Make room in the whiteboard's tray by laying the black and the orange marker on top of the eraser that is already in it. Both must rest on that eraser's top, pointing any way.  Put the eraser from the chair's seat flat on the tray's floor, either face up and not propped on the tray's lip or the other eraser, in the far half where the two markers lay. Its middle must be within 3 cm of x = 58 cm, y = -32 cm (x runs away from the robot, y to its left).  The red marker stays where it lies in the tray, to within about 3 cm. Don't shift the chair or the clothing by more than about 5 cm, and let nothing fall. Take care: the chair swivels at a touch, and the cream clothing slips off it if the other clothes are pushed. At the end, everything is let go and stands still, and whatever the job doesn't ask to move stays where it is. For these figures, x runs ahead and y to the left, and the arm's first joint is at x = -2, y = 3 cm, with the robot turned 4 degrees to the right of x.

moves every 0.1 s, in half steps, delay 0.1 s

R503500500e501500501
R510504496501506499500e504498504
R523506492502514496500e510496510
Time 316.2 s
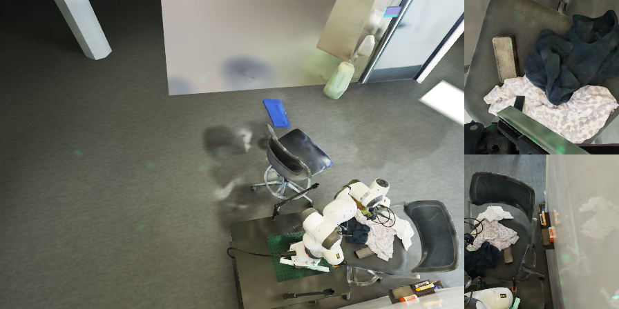C556 R714887384509598483481518597088e605799337

R537512487503526492500e516492518
R554516479506536489500e525490526
R568522470506544486500e533486535
R579528462505552485500e541484538
R589532455506560483500e551484543
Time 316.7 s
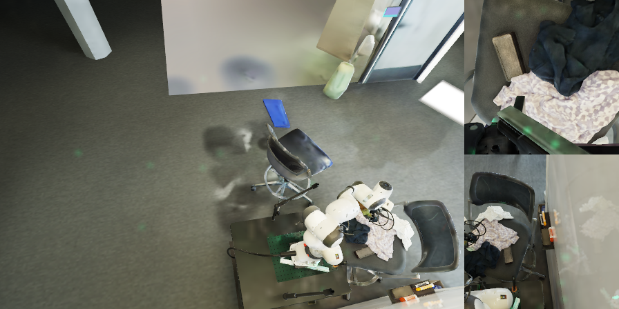C556 R722890381511598485504514599088e609797341

R595536450508568482500e559482543
R601538441511574479500e566482542
R604542433512578478500e572482536
R606544423514582476500e578484534
R605546416515586478500e584484528
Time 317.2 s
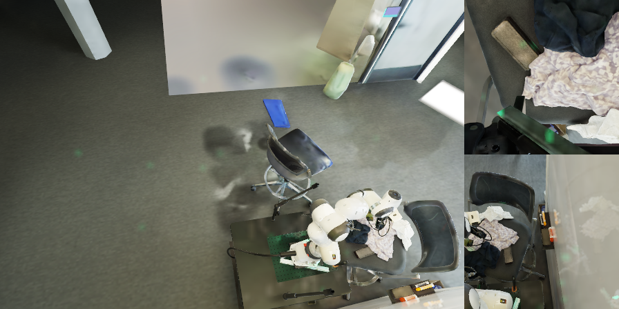C556 R740896369517598487549503587088e619795347

R602548407516588477500e588486521
R600548402521592475500e593488512
R597548396522594474500e595490502
R592548390525594474500e595492493
R585548388528596474500e594496483
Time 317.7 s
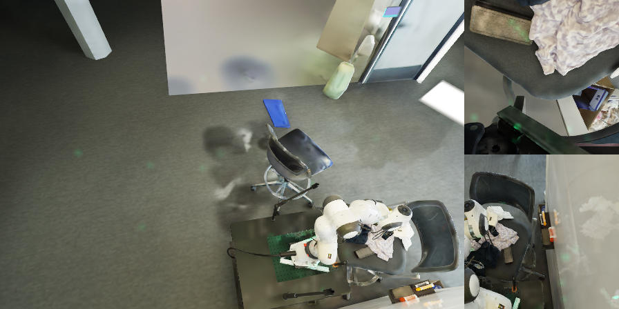C556 R757905350525596488588482544088e634793349

R578546384531596471500e593498474
R572544384532594473500e589500463
R565542382534592471500e585504456
R556538382535592470500e578506449
R551534384536590472500e571508444
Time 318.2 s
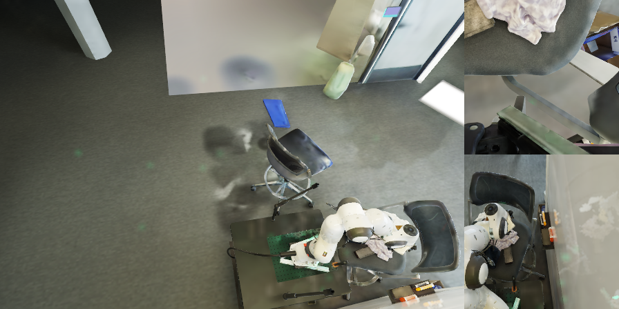C556 R769913326535593488591463481088e649792344

R542530387536586472500e563510439
R536526392536582472500e556512437
R532522396536576472500e549512435
R528518400536572472500e542514436
R522514406535566473500e535514438
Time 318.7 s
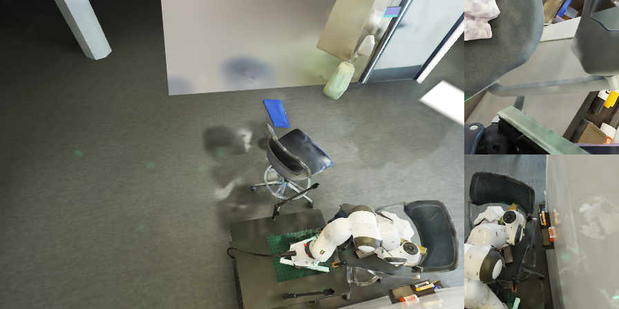C556 R774918305545588487560459431088e658794334

R517510413533562474500e529514440
R515506423529556476500e522514441
R514502433528550477500e517512448
R515500448523540481500e513512455
R513500461518530484500e510510464
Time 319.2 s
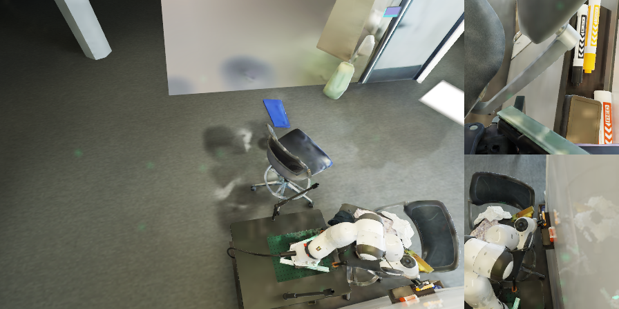C556 R774920290552584485528467410088e662796325

R514496474513520488500e507508475
R512496486509512492500e505504485
R512494492504506496500
R512492495503504494500
R511492498502504496500
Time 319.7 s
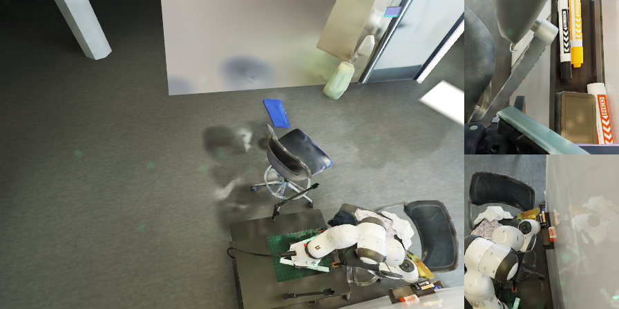C556 R774921287554583485520470407088e663797322

R510494496
R510494496
R509494497
R506496497
R503500497
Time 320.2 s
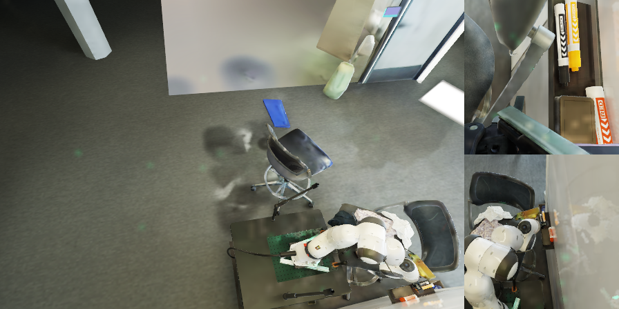C556 R775920287555582485518471406088e663797322

hold
hold
hold
hold
hold
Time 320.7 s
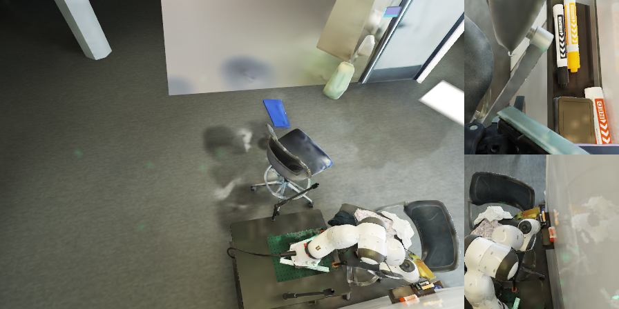C556 R776920287555582485518471406088e663797322

hold
R513514491500496503460
R526530484500492506460
R539546477501490510460
R546556476502488511460
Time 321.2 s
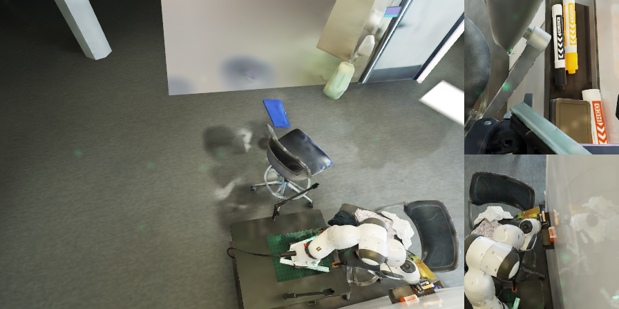C556 R778922285555582485521470407065e666799319

R546558479504490513460
R536546483504492510467
R529540490503494509476
R521534494501496507487
R517530498501496507500
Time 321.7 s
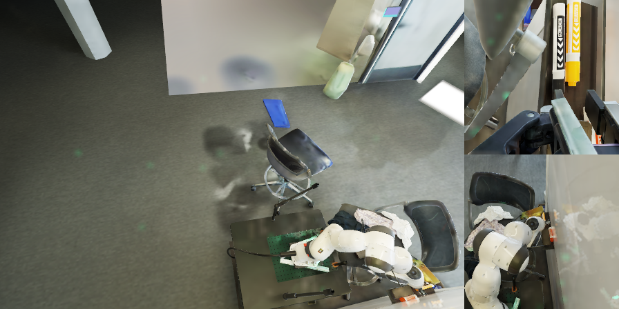C556 R784930282553584489525472408021e674804313

R514524500501496507500
R510516499500496506500
R506514497
R504516499
R506518500
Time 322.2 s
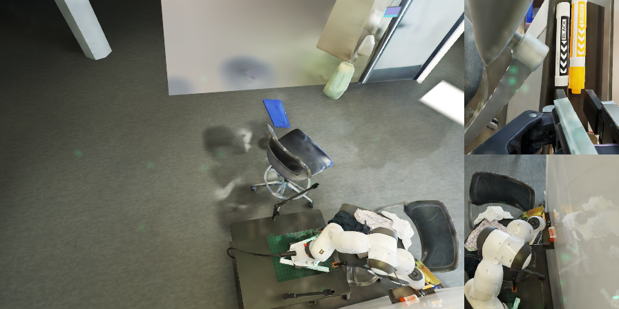C556 R787934282552585489527472408022e677806312

R506518500
R506512500
R504506499
hold
hold
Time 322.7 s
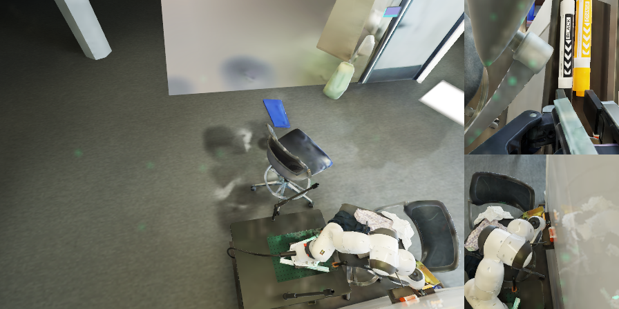C556 R787936282551585489527472408022e679807311

hold
hold
hold
hold
hold
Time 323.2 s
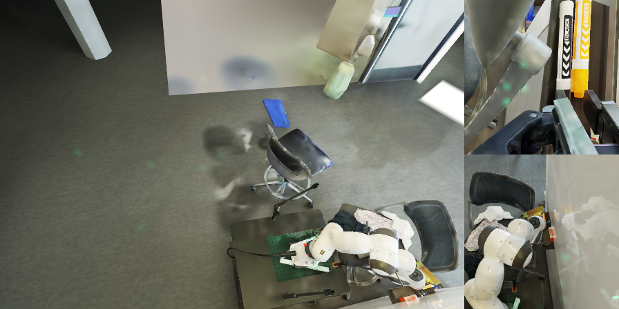C556 R788936282551585489529471409022e679807311

hold
hold
hold
hold
hold
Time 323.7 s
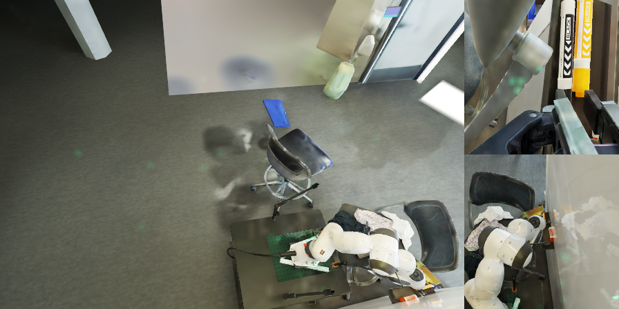C556 R788936282550586490528472408022e680807311

R499498499499502501500
R499500499497502506500
R500506500
R501508504
R503512506
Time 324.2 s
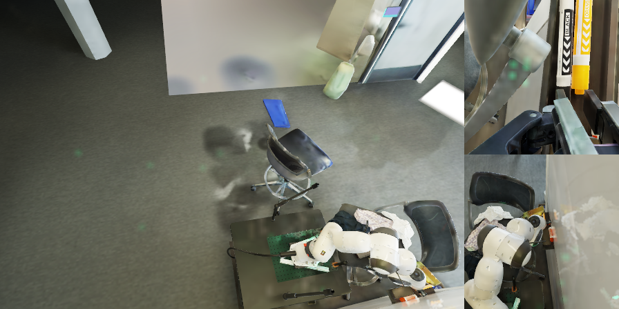C556 R787937281548587488528472408022e680808312

R501518504
R501518499
R504516496
R506518495
R504524493
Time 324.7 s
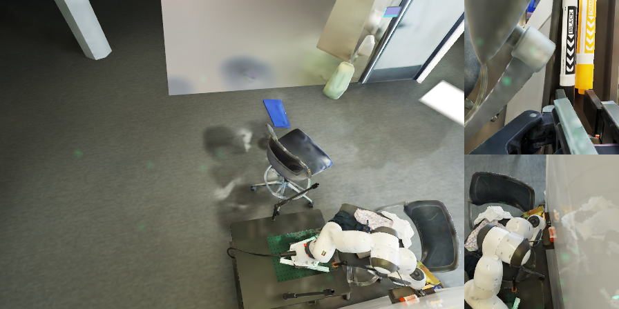C556 R787938281548587488528472408022e682808313

R506528495
R506530497
R507524502
R507518504
R507514507
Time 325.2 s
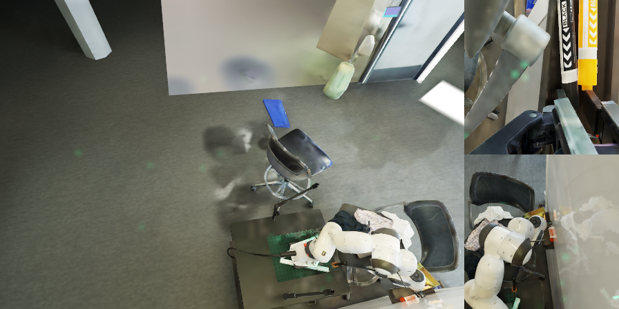C556 R787941279547587488527473408022e683809312

R507512507
R507512507499498496479
R504512507500498497479
R503512506499498499482
R499510501500500500486
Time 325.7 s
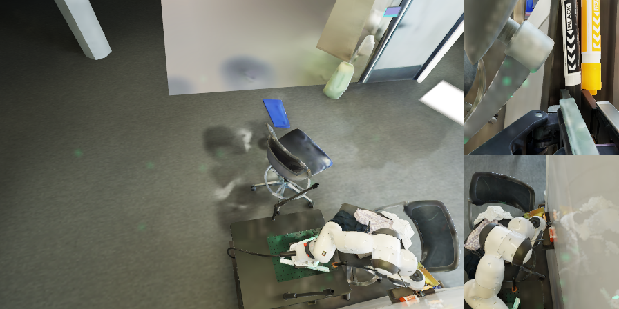C556 R788941280548587488527472408014e684810312

R497510503500500500486
R497510503500500500486
R497510503
R497510503
R496510501
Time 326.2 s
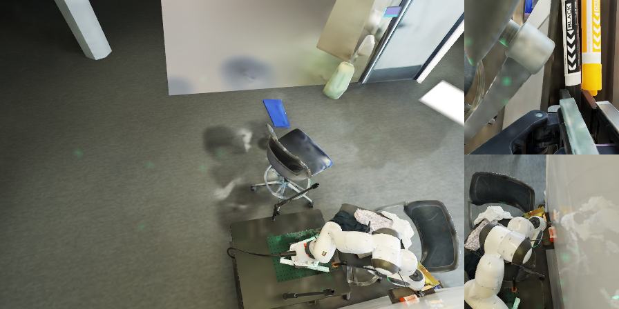C556 R788941280549586487527471408014e684810312

R496510501
R494498503
R493486504
R486458505
R477432508
R470416506
R462404503
R459420500
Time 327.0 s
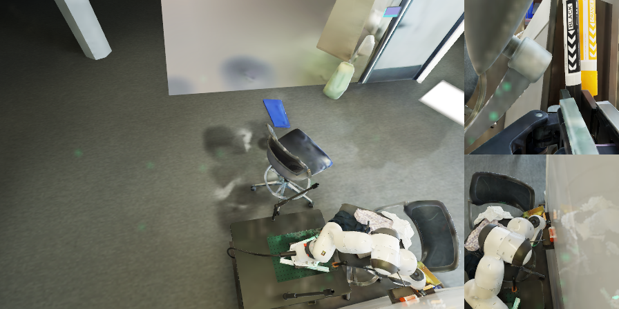C556 R789937281550586489527472408014e682809312

R462442500
R465462500
R470476500
R475478499
R477476496
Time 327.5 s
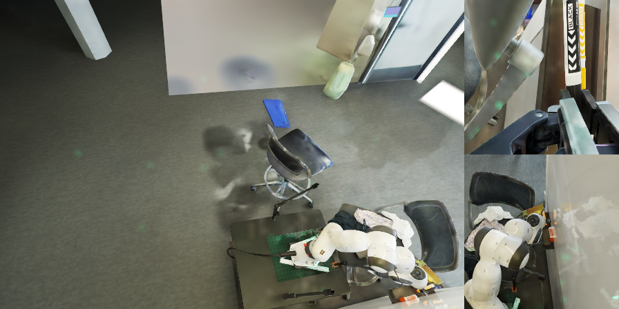C556 R787931282550586488527472408014e676804314

R480476496
R486478497
R492486500
R497494503
hold
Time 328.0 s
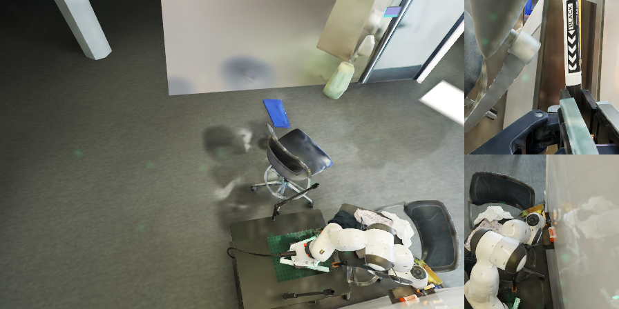C556 R784928281548587487527471408014e673802316

R503506500
R504506499
R506504497
R506504497
R506504497
R506504497
R506504497
R506504497
R506504497
R507502496
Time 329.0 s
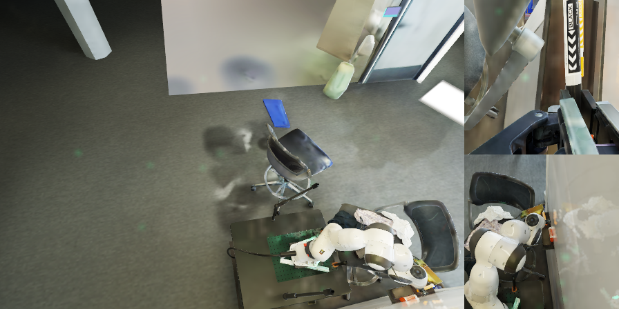C556 R783928282548587488528472408014e673802316

R507500496
R507498496
R504498499
hold
hold
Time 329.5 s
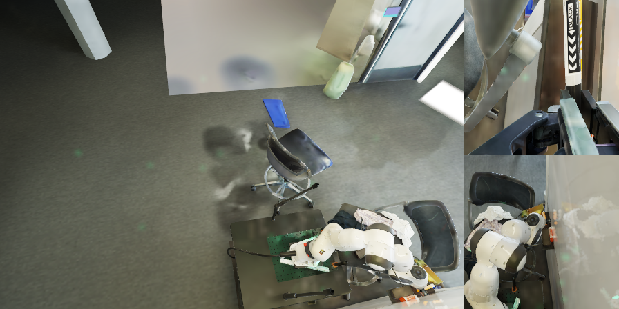C556 R784928281548587488528472408014e673802315

hold
R479498495499502499490
R458498487497502497490
R430498481493504496490
R406496478492506494490
R401492485490506495490
R394486489490506495490
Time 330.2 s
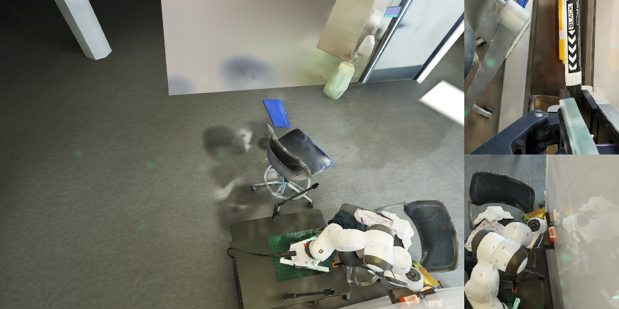C556 R776930276551585484524469408014e670802315

R390480491489506497490
R397478492490506498490
R396486491490506498490
R397494492489504497490
R419508499492502497490
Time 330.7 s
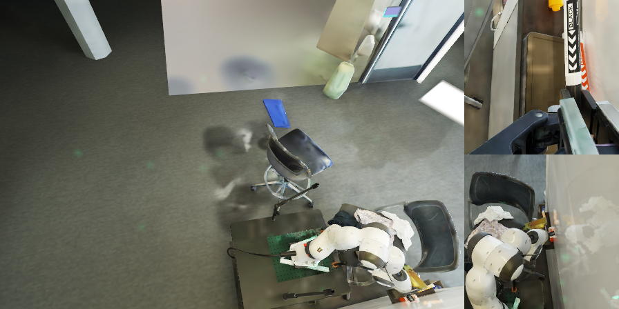C556 R760929271552582477518463409014e665799316

R442518502
R467518506
R486516505
R493512507
R497508508
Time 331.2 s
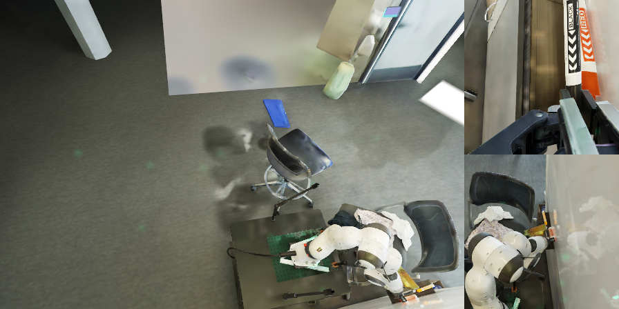C556 R754933270552582475518461410014e665799316

R497504508
R498500507
R497500506500500500514
R497498506500500500512
R497498506500500500512
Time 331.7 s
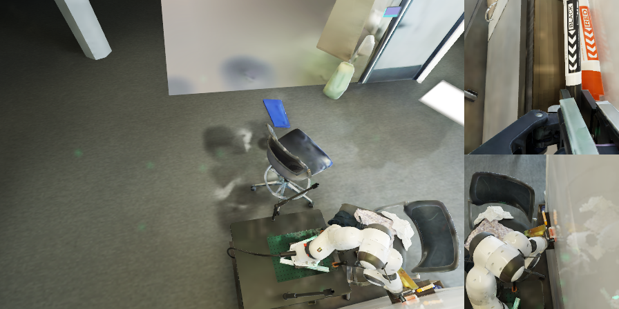C556 R754933271552582475518461410023e665799315

R496500507
R496502507
R496502507
R496502507
R494500505
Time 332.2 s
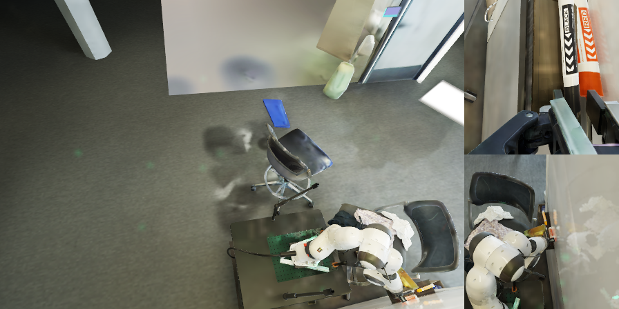C556 R754933271553581475518461410026e665799316

R494500505
R496500504
R496500504
R494488505
R490476507
R501456510500500497500
R512436510499498493500
R520432506499498493500
R518438502499498493500
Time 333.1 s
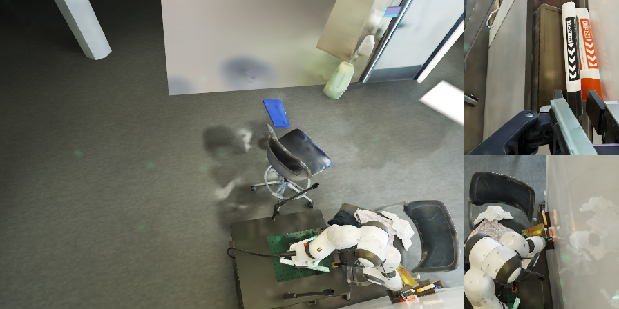C556 R755927274556579476518460410026e662797319

R512458495
R506474492
R502486490
R502490490
R502490490
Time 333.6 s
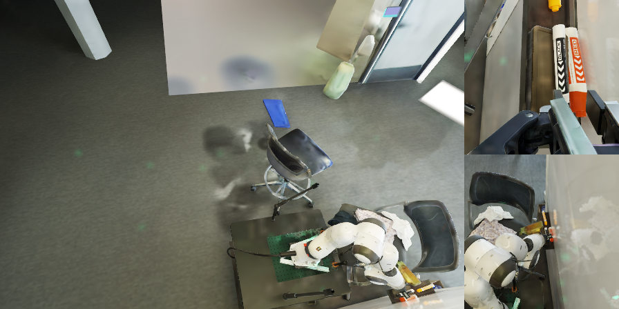C556 R756923275558578476518459411026e659796322

R502490490
R503490489
R505492490
R507494493
R507498496
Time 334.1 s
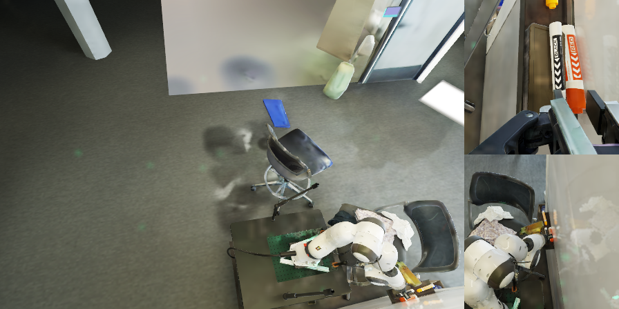C556 R756922274557578476518459410026e658795322

R506500500
R503502500
hold
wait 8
R527502505500500497500
R551500510502500496500
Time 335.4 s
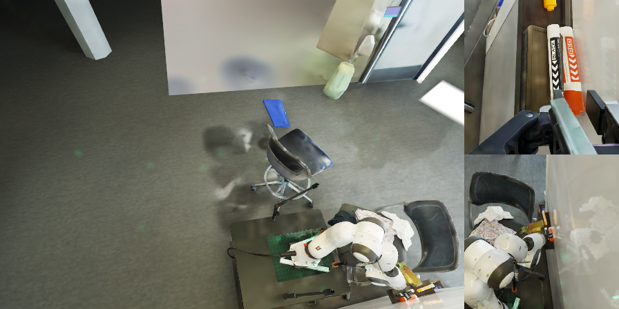C556 R757922274557579476518459410026e659796322

R579500517502500493500
R597500522502498490500
R604502523502496490500
R576504514502496493500
R576512508499498493500
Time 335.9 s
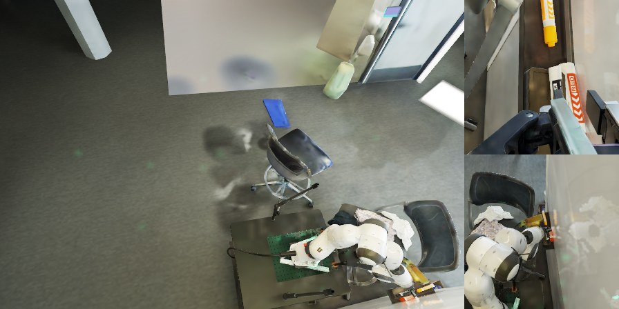C556 R771921278561576478516461409026e665798320

R578518504499498493500
R580518507499498493500
R581532504497498491500
R571540497496500493500
R558544492496500493500
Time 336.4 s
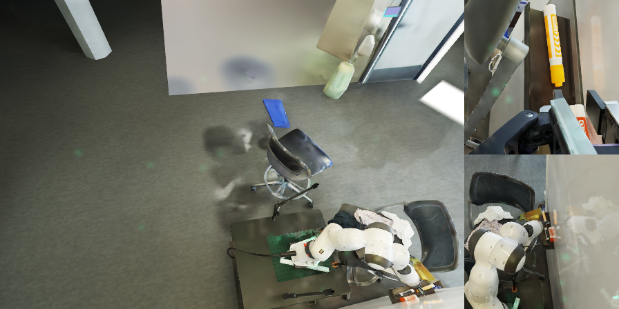C556 R784924281563575480515463408026e674803316

R547546492495500494500
R536540489495500494500
R529534487494500497500
R523526487494500497500
R519518488492500497500
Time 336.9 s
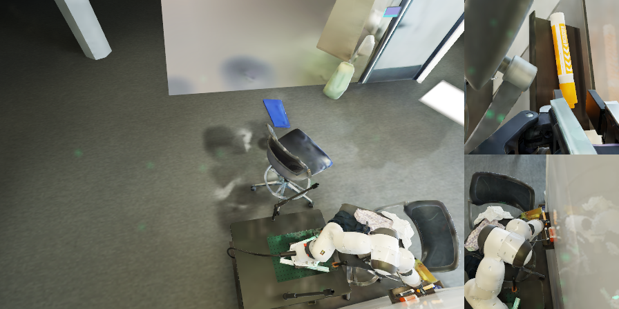C556 R791931281565574482515464408026e682809311

R515516489492502497500
R512518492492502497500
R510518493493500498500
R509518492493500498500
R506512489493500498500
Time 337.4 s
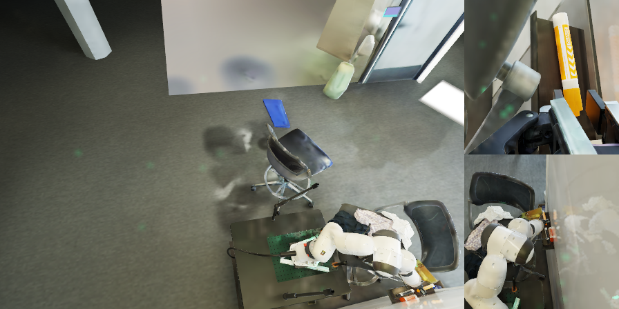C556 R793934281565574482515464408026e685812310

R503506489493500498500
R502502490492500497500
R500500492492500497500
R499500493493500498500
R499502493493500498500
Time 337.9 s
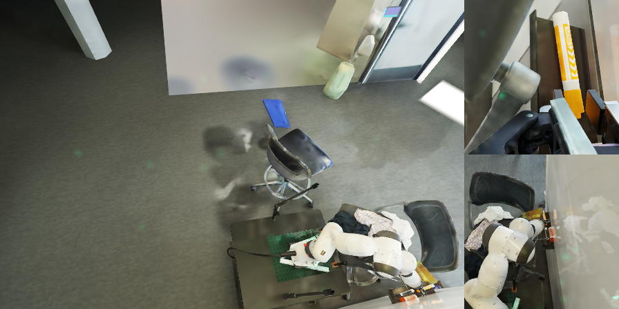C556 R793935280565573481515464408026e686813310

R497502494494500500500
hold
hold
hold
hold
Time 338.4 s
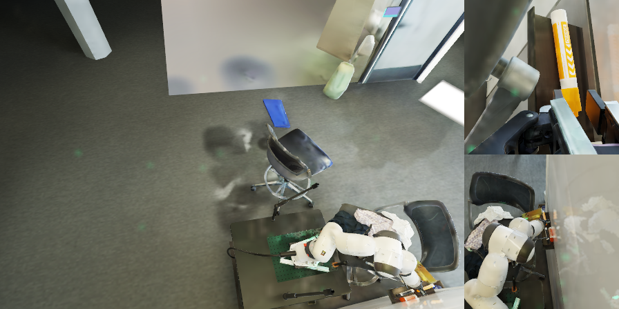C556 R793935280565573479515461409026e687813310

hold
hold
R501498499499504501500
R502498496500506503500
R506504497
R509508497
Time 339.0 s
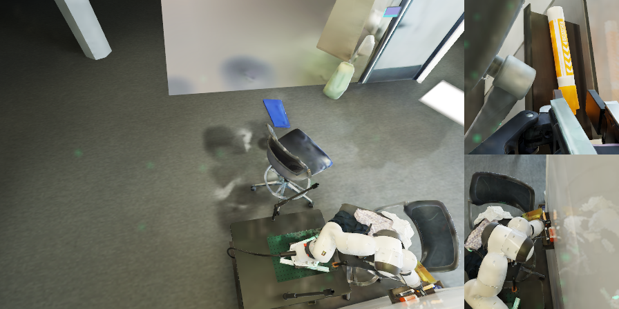C556 R793936279565573477513461409026e688813311

R506514495
R507520490
R507524490
R510524490
R510524493
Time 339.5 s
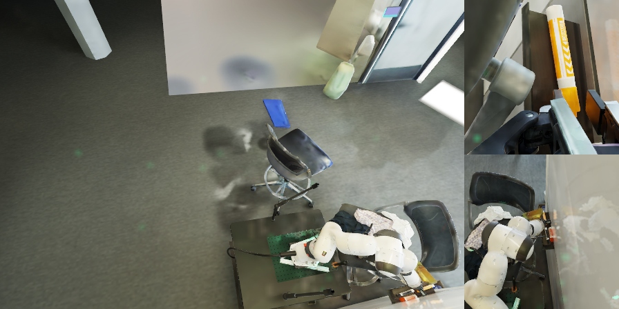C556 R794938278564573477512461409026e689815311

R507522496
R506520497
R506518497
R506514497
R504514499
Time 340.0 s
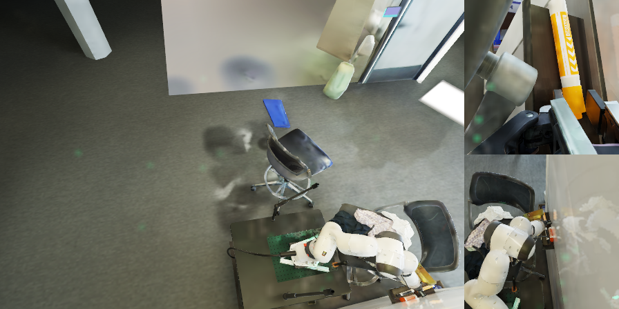C556 R795940278564573477512461409026e691817310

R503514500
R501514501
R501514501501500501494
R500514500501500501494
R500512500
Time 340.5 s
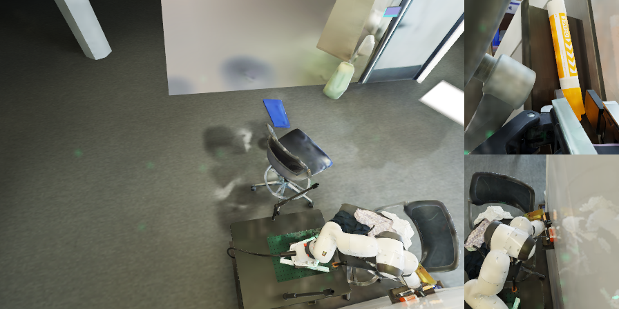C556 R795941278564573477512461409020e691817310

R499510501
R499510501
R496510501
R496510501
R496510501
R496510501
R496510501
R496510501
R496510501
R496510501501500501481
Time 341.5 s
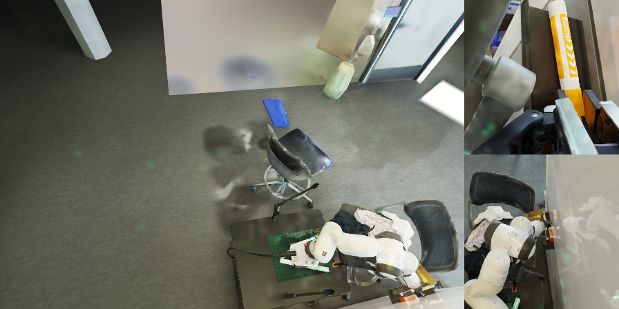C556 R796941277564573477512461409020e691817309

R496510501501500501481
R496510501501500501482
R496510501501500501482
R496510501501500501482
R496510501
R496510501
R496510501
R496510501
R496498501
R494484503
R486458505
R479432506
R473414509
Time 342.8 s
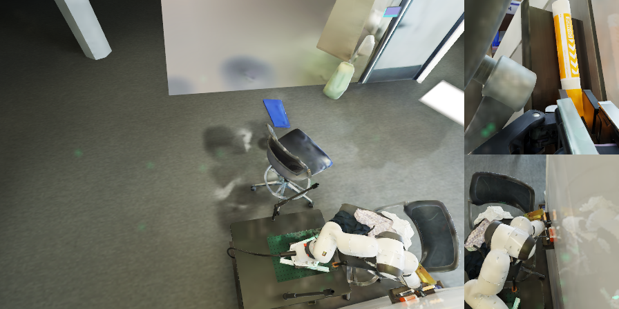C556 R796940277564573477512461409018e691817310

R467398509
R466412510
R467430512
R471452513
R476464512
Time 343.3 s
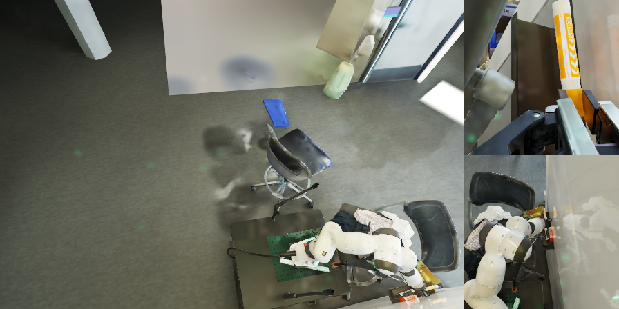C556 R794931277564573477513459410018e686811313

R480468511
R483468511
R486466508
R491468505
R496474501
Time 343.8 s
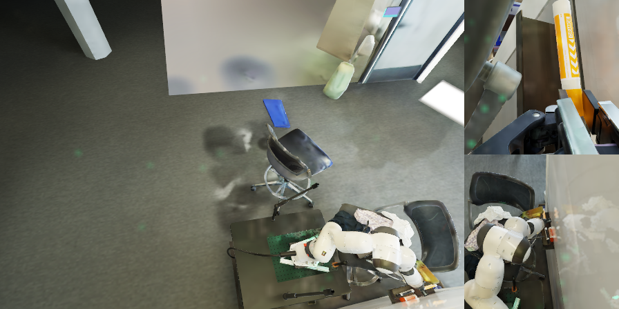C556 R792929279564574477512461409018e683809314

R500484500
R501496499
R503504497
R504506499
R506506497
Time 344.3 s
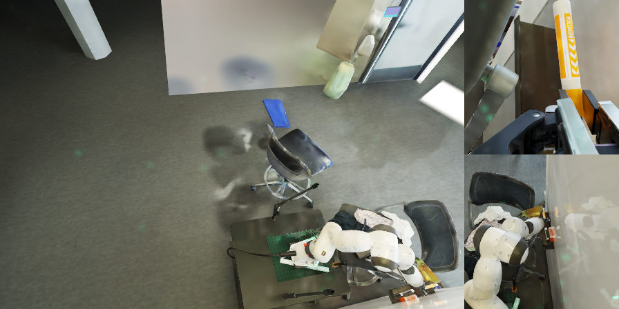C556 R791927279564574477512461409018e681807315

R506506497
R506506497
R506506497
R506504497
R506504497
R507500496
R507498496
R507498496
R506498497
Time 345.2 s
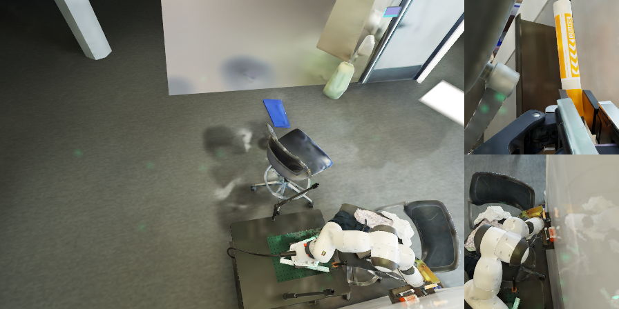C556 R791928279563574477512462408018e681807315

hold
hold
hold
hold
R474498502
R449498501500500503490
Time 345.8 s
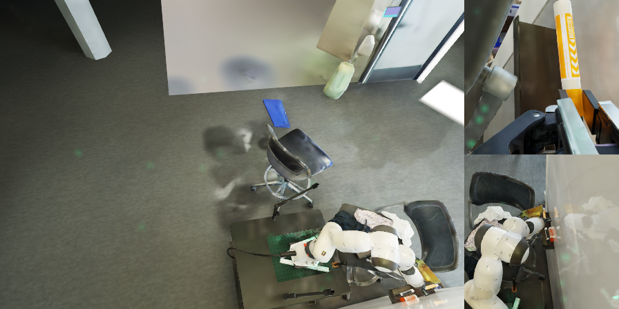C556 R792927278564574477512462408018e681807314

R419500501
R395496505501502504490
R385490509
R379484514503502506490
R378482516503502506490
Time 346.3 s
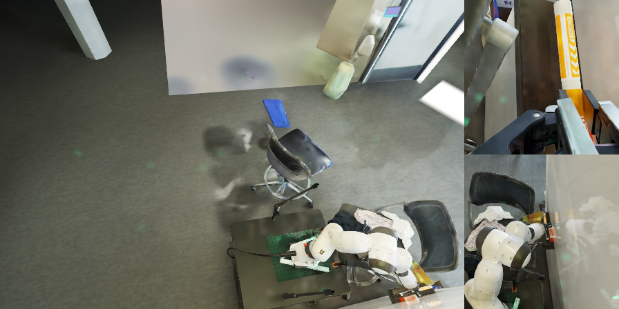C556 R781929277563574477511462408018e677805313

R378482516504504507490
R375484515503504506490
R375484515503504506490
R379484517503504506490
R392496513501504504490
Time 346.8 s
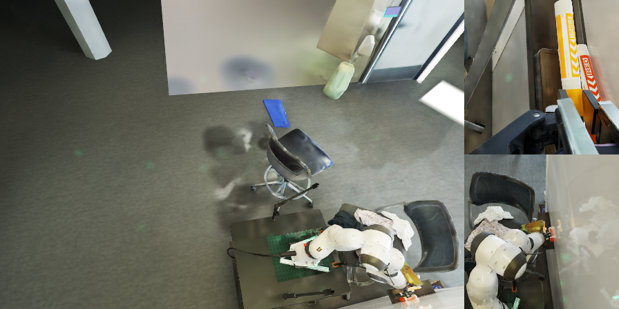C556 R761929277560577478511465407018e666800314

R405506509501504504490
R435514509
R457516507
R477512502
R486510497
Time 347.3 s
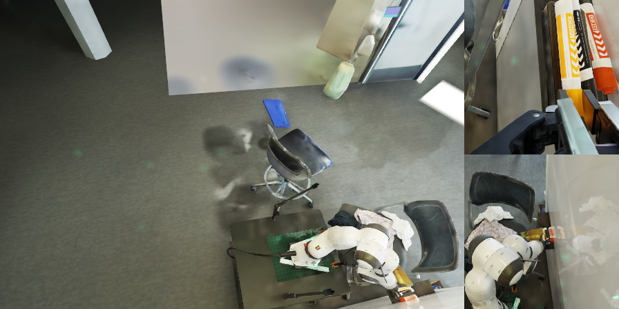C556 R750931277559578478510466406018e662798315

R489510494
R492512491
R493510493
R495506494
R496504496
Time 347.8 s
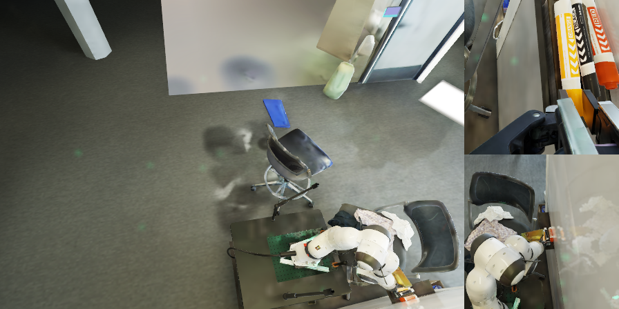C556 R750932277559578478509467406018e663799314

R496502496
R496502496497500500514
R496502496497500500509
R494504497499500501509
R497504500
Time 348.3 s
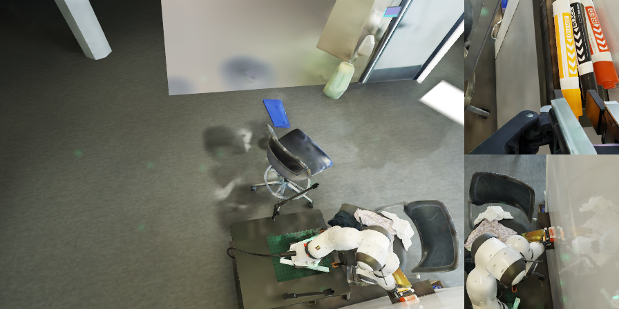C556 R749933276559578478509466406026e663799313

hold
hold
hold
hold
hold
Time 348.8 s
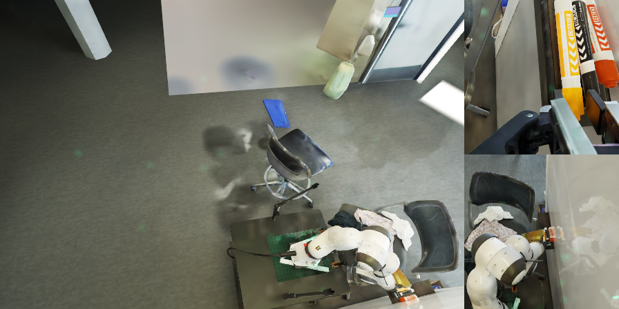C556 R750933276559578478510466407026e663799314

hold
R496486501
R493472504
R508456514499496499540
R520442528497494497540
R524444532496494498540
R526452533496494501539
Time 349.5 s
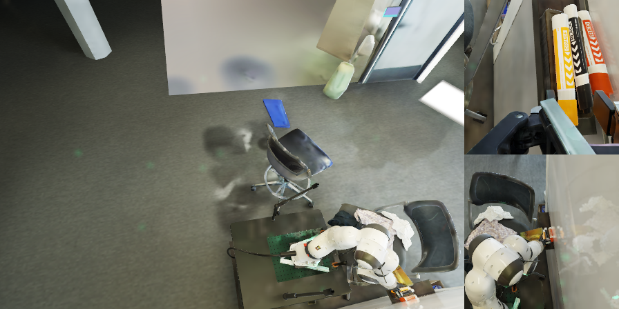C556 R753927278562575478512463408048e662798316

R515468525497496503530
R505480517500500503520
R497490508503502503511
R494494505
R493496507
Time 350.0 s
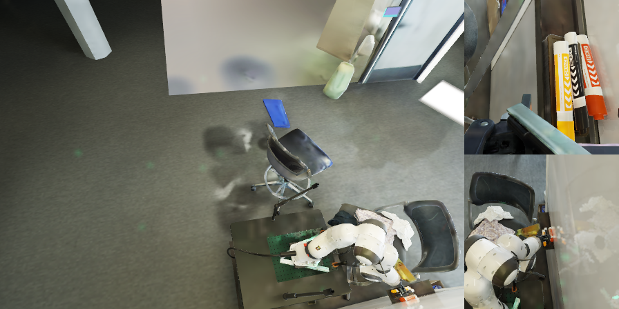C556 R756924280563574478514461409078e660796321

R493496507
R494494505
R494494503
R494496500
R494500500
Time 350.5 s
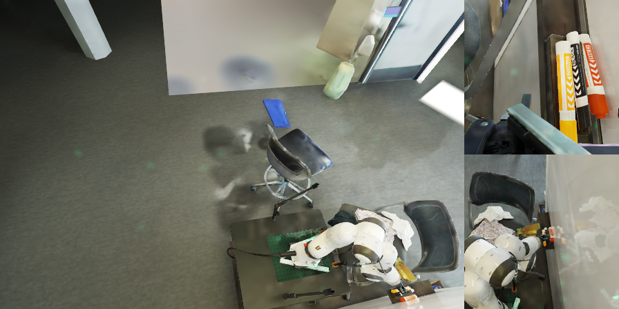C556 R755923281562576478513463408078e659796322

R496502501
R497504503
R500504503
hold
hold
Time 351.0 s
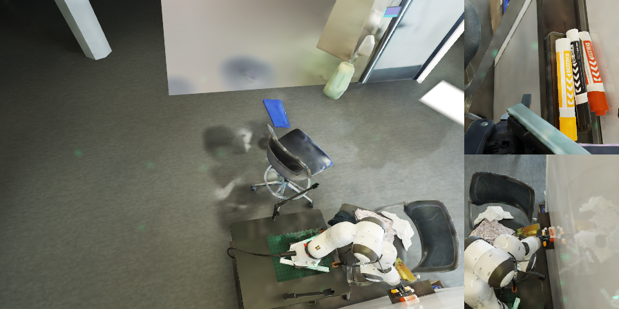C556 R755923281561576478513463408078e659795323

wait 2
R502510514501498501500e506502497
R501534554508498506500e517504498
R496570610518496513500e533510500
R483608666527496524500e552516500
R459636708533494532500e569522507
R430648721533494538500e579526514
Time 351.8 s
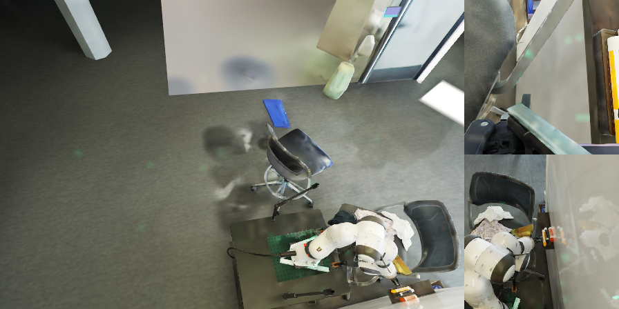C556 R752935302554583489519475405078e664797325

R401648710527494543500e584530523
R383634677520496545500e581530531
R386610633511496539500e570528534
R414578583507498529500e551522526
R449548536502500517500e535516514
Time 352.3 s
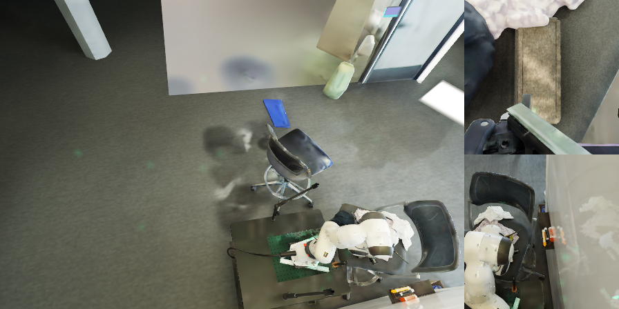C556 R733957337532595503528494404078e674800329

R476528506500502508500
R493516493
R497512491
R499510493
R499510496
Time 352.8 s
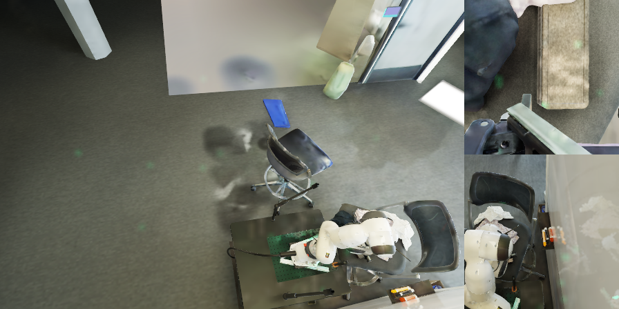C556 R730959338529596503527495404078e677801331

R500510497
R501508499
R504504499
R506502497
R506500497
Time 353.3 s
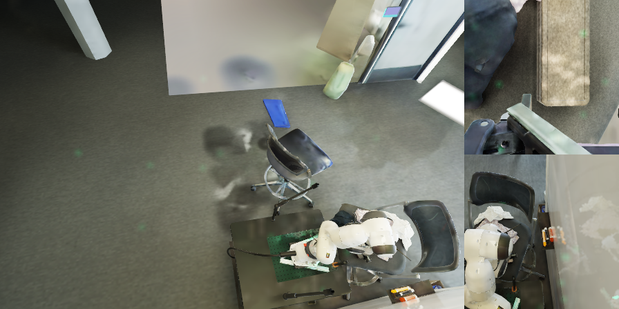C556 R730960338528596503527495404078e678802331

hold
hold
hold
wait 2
R500516503
R501532504
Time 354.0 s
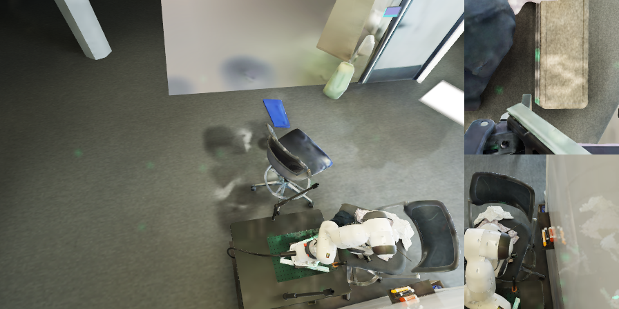C556 R730960338528596503527495404078e679803330

R503548506
R507558507
R505558506
R507554504
R507546502e559554472
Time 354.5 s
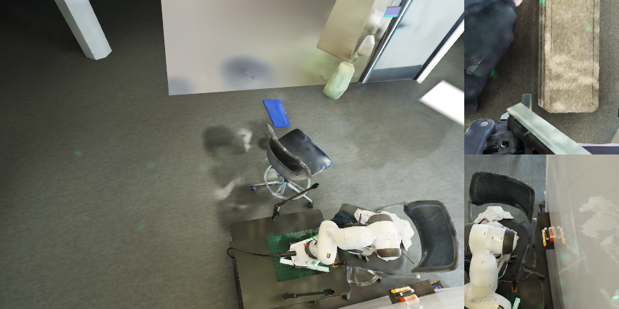C556 R730969338528596503528495404078e688809328

R507540502e549548473
R508526503
R508514506
R507504504503500497460
R507498504502500496460
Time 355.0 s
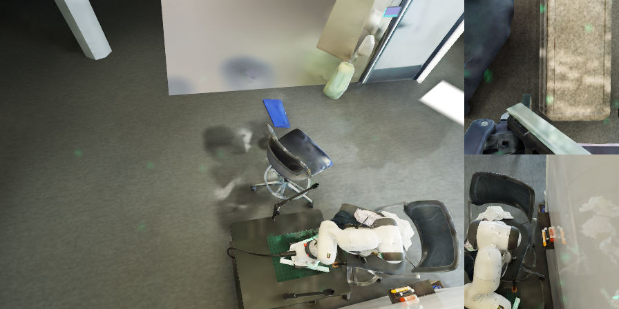C556 R730974338527596502528494404077e695815326

R506496503502500496460
R503496503501500499460
R500498503500500500460
R499498501500500500460
R499500501500500500460
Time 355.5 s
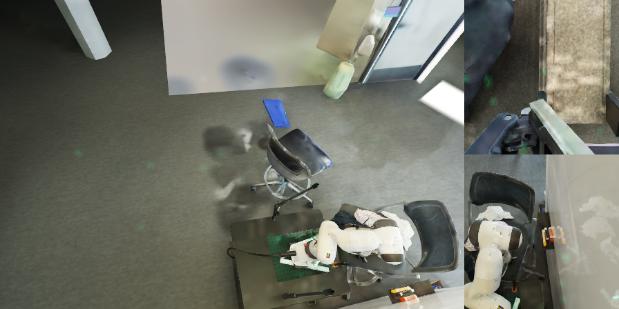C556 R731974338528596503528495404053e695816325

R499500501500500500460
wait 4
R489492497
R479484495
R478454494497500500490
R479422492493500501490
R488402492490500501490
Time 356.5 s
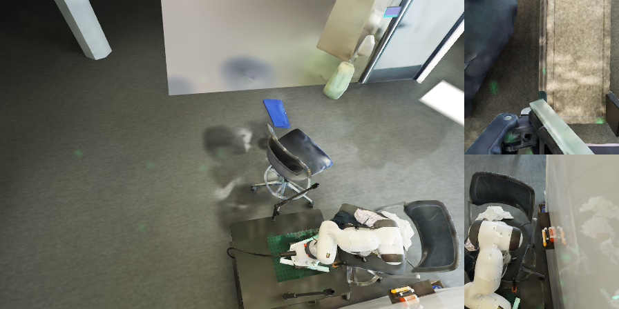C556 R729972338529596502527494404053e692813326

R490394495489500502490
R490416498490498501490
R487440501494498500490
R484466501
R482484498
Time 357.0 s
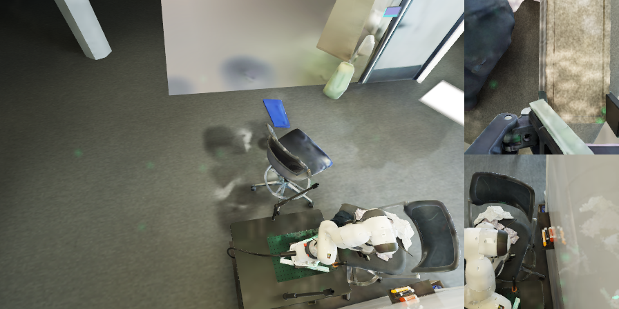C556 R729959338530595497528488405053e680802334

R486492500500502506490
R490492501503502506490
R496490501
R499490501
R500492500
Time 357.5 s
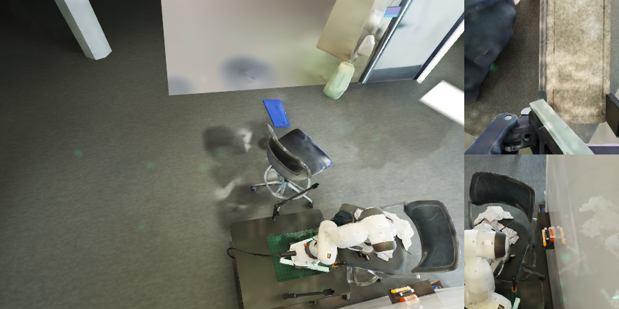C556 R728959338528596498528489405053e677801335

R499496501
hold
R498502504
R500504503
R501504501
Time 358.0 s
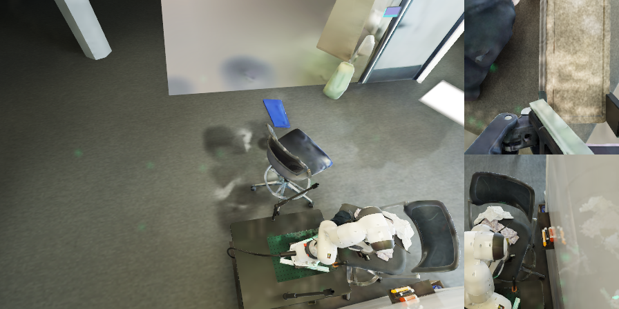C556 R727958338528596498527490404053e675800336

hold
hold
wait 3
R515486489497500497490
R526470475496500493490
R550438454491500487490
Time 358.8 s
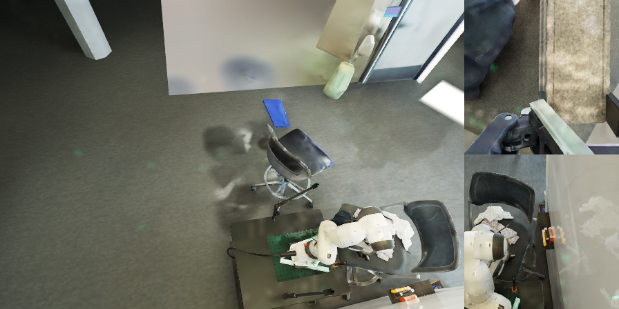C556 R728958337528596498527490404053e674799336

R567410434488498481490
R576392421485496478490
R578382414482496478490
R574382406484496480490
R569386400484496482490
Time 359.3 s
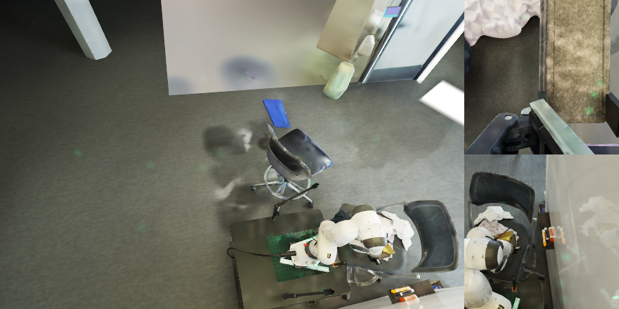C556 R742941325541591490525479405052e662795337

R563394395484498482490
R558400389485498484490
R547418396488498487490
R539432401489496491490
R531444411490498493490
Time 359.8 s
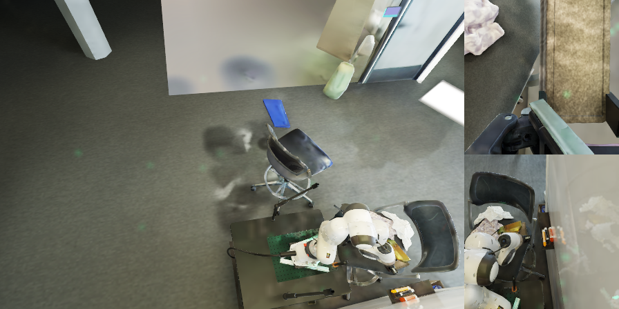C556 R752924306551584483521469407052e652792337

R530452418492498494490
R531458419492498494490
R530462423493498496490
R539468422493500496490
R552474424496500496490
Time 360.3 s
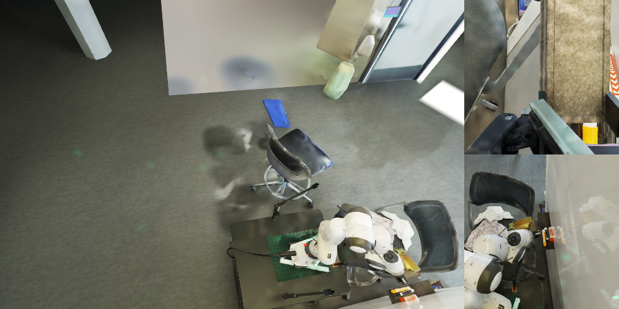C556 R757917292554581479519464409052e650792333

R555482435
R571500444497502500490
R587512452
R583516466
R591528478497504503490
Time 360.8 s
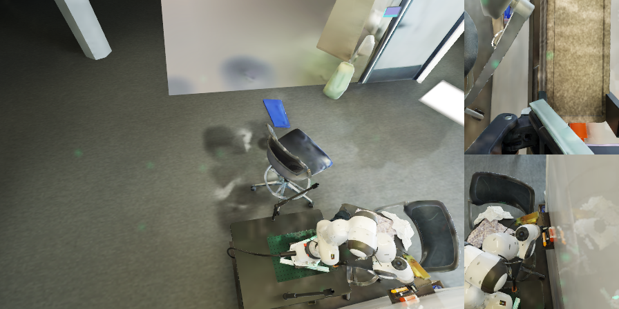C556 R767913282556579478518462409052e655794328

R595536482498504504490
R581532487
R584536493500504506490
R580538491500504506490
R571534491500504506490
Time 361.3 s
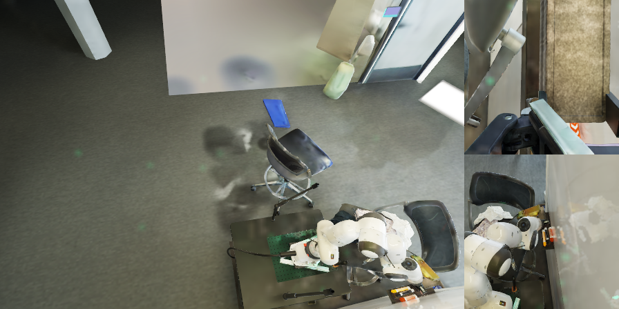C556 R779917281554581476517462409052e668797328

R564540492500506508490
R554542493501506510490
R547542492501506510490
R540536490501506510490e556528522
R531534490501506510490e550524524
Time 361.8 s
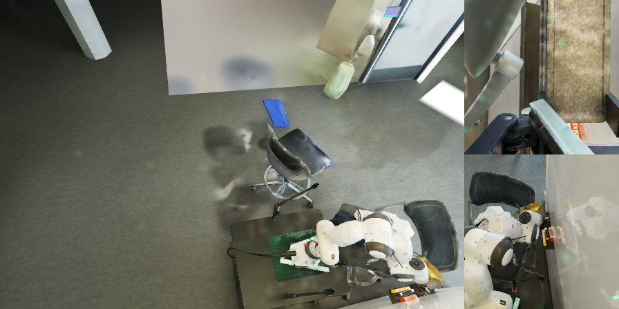C556 R787922280549584475516463408052e676801329

R524532494500504511490
R520530495500500511490
R516530491500500511490
R513528485498500510490
R513524485498500510490
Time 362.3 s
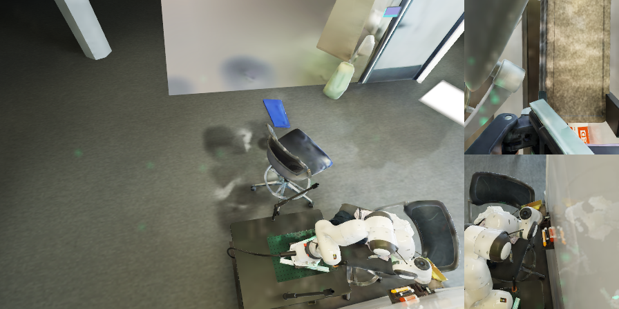C556 R789926280543587475515465408052e681803332

R512518489498500507490
R513514493
R511512498
R510512496
R509512497
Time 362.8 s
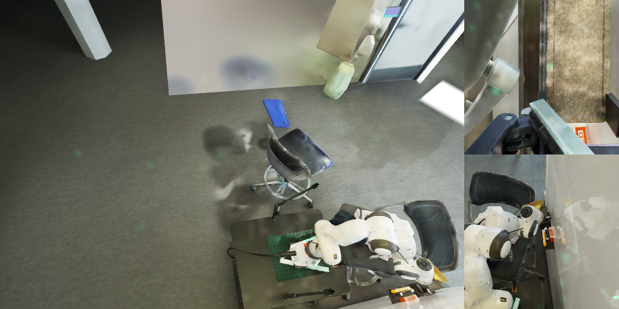C556 R789927279541587474516465408052e683804332

R509510497
R507508499
R504504499
hold
hold
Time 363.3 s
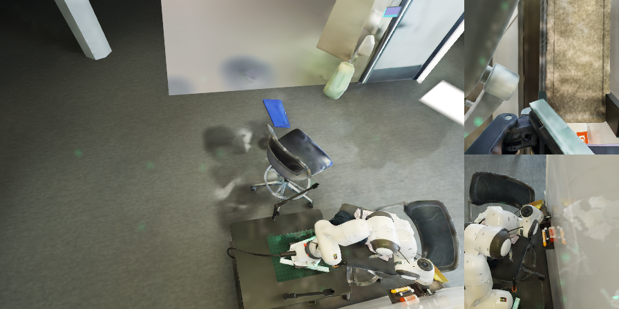C556 R790929278541588474516465408052e684805332

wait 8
R499506501
R499514501
R499522501
R499530501
R500534500
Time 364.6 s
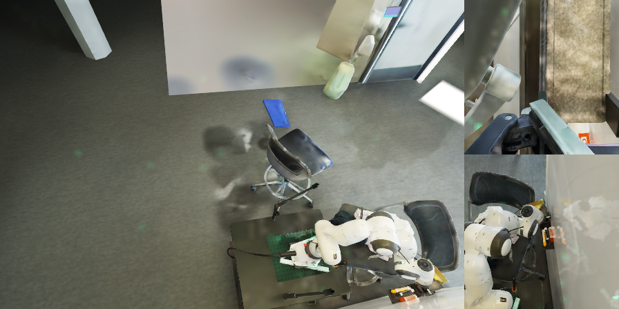C556 R790930279540588475517466408052e685806332

R503534500500500500490
R504530499500500500490
R507524499
R510516496
R512510495
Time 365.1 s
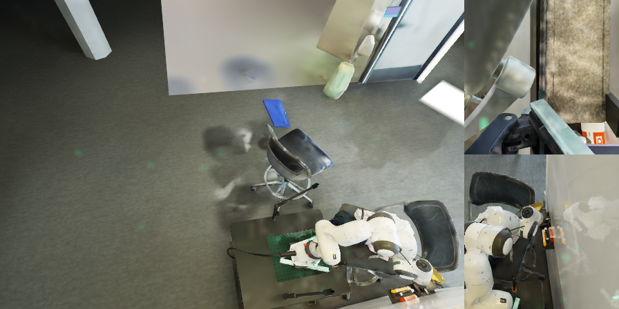C556 R789935280538589476517468407052e686807331

R513508493
R512508492
R510508493497500497514
R510506493497500497513
R507506496499500499513
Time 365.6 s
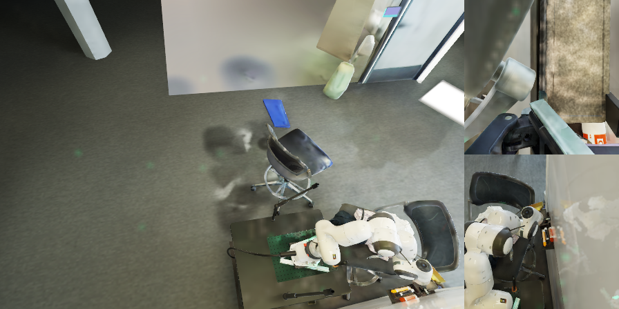C556 R790935279539589475517467407059e687808331

R506502497499500499505
hold
hold
hold
hold
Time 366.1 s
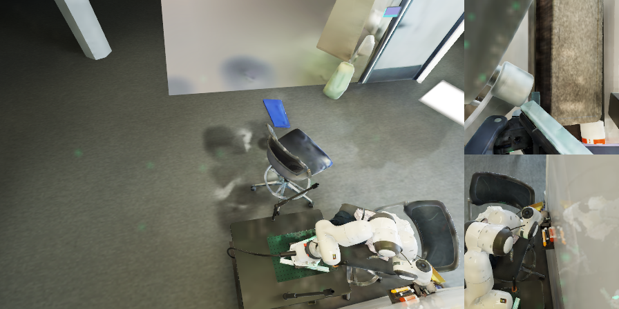C556 R790936279539589475517466407064e687807331

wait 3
R492488500
R486476500501498499500
R472456502502498496500
R455436504502496493500e432456500
R432412509503494489500
R410398515505494485500
R395392522505494485500
R384392531508492485500
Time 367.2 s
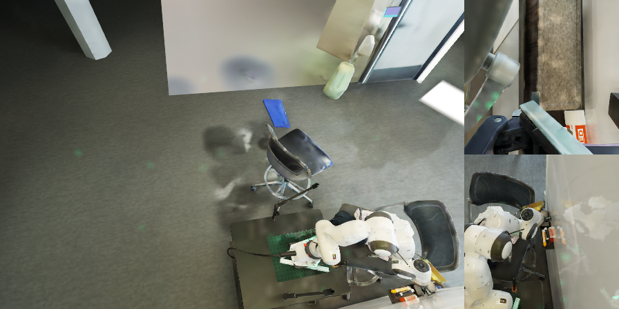C556 R786923278547585476516465408064e677802331

R395410535508492488500
R407428538507492490500
R430458533506494495500
R450480525
R464496520
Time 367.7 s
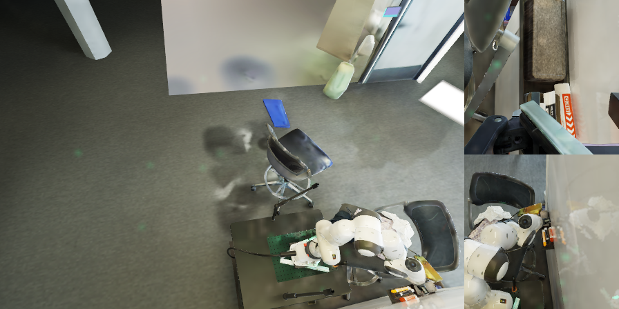C556 R774910281553582479516466407064e659794330

R474502516
R477504513
R478502512
R481500512
R486496508
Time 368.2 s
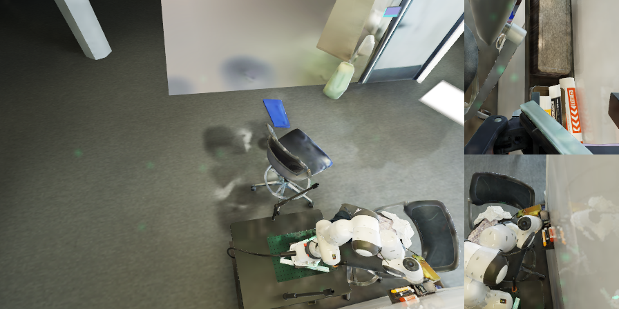C556 R772911282553583480517466407064e657794330

R491496505
R496496501
hold
hold
R503504500
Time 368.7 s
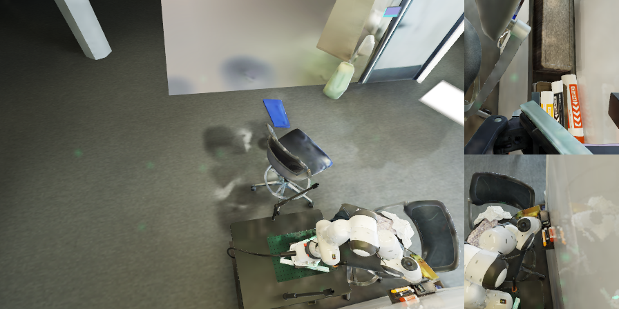C556 R771910283553582480518466408064e654793330

R503504500
R503504500
R503504500
R503504500
R503504500
R501504499
R501504499
R503504497
R503502497
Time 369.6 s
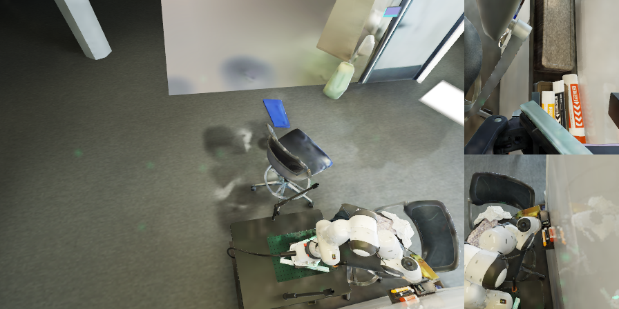C556 R771910283553583480517467407064e654793330

R503502497
R503500497
R504500499
R504498499
R504498499
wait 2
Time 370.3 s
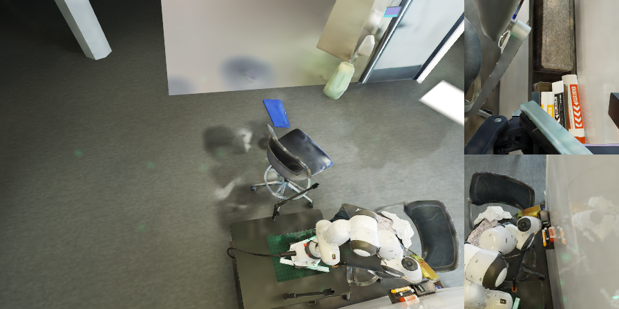C556 R771910283553583480517467407064e655793330

done
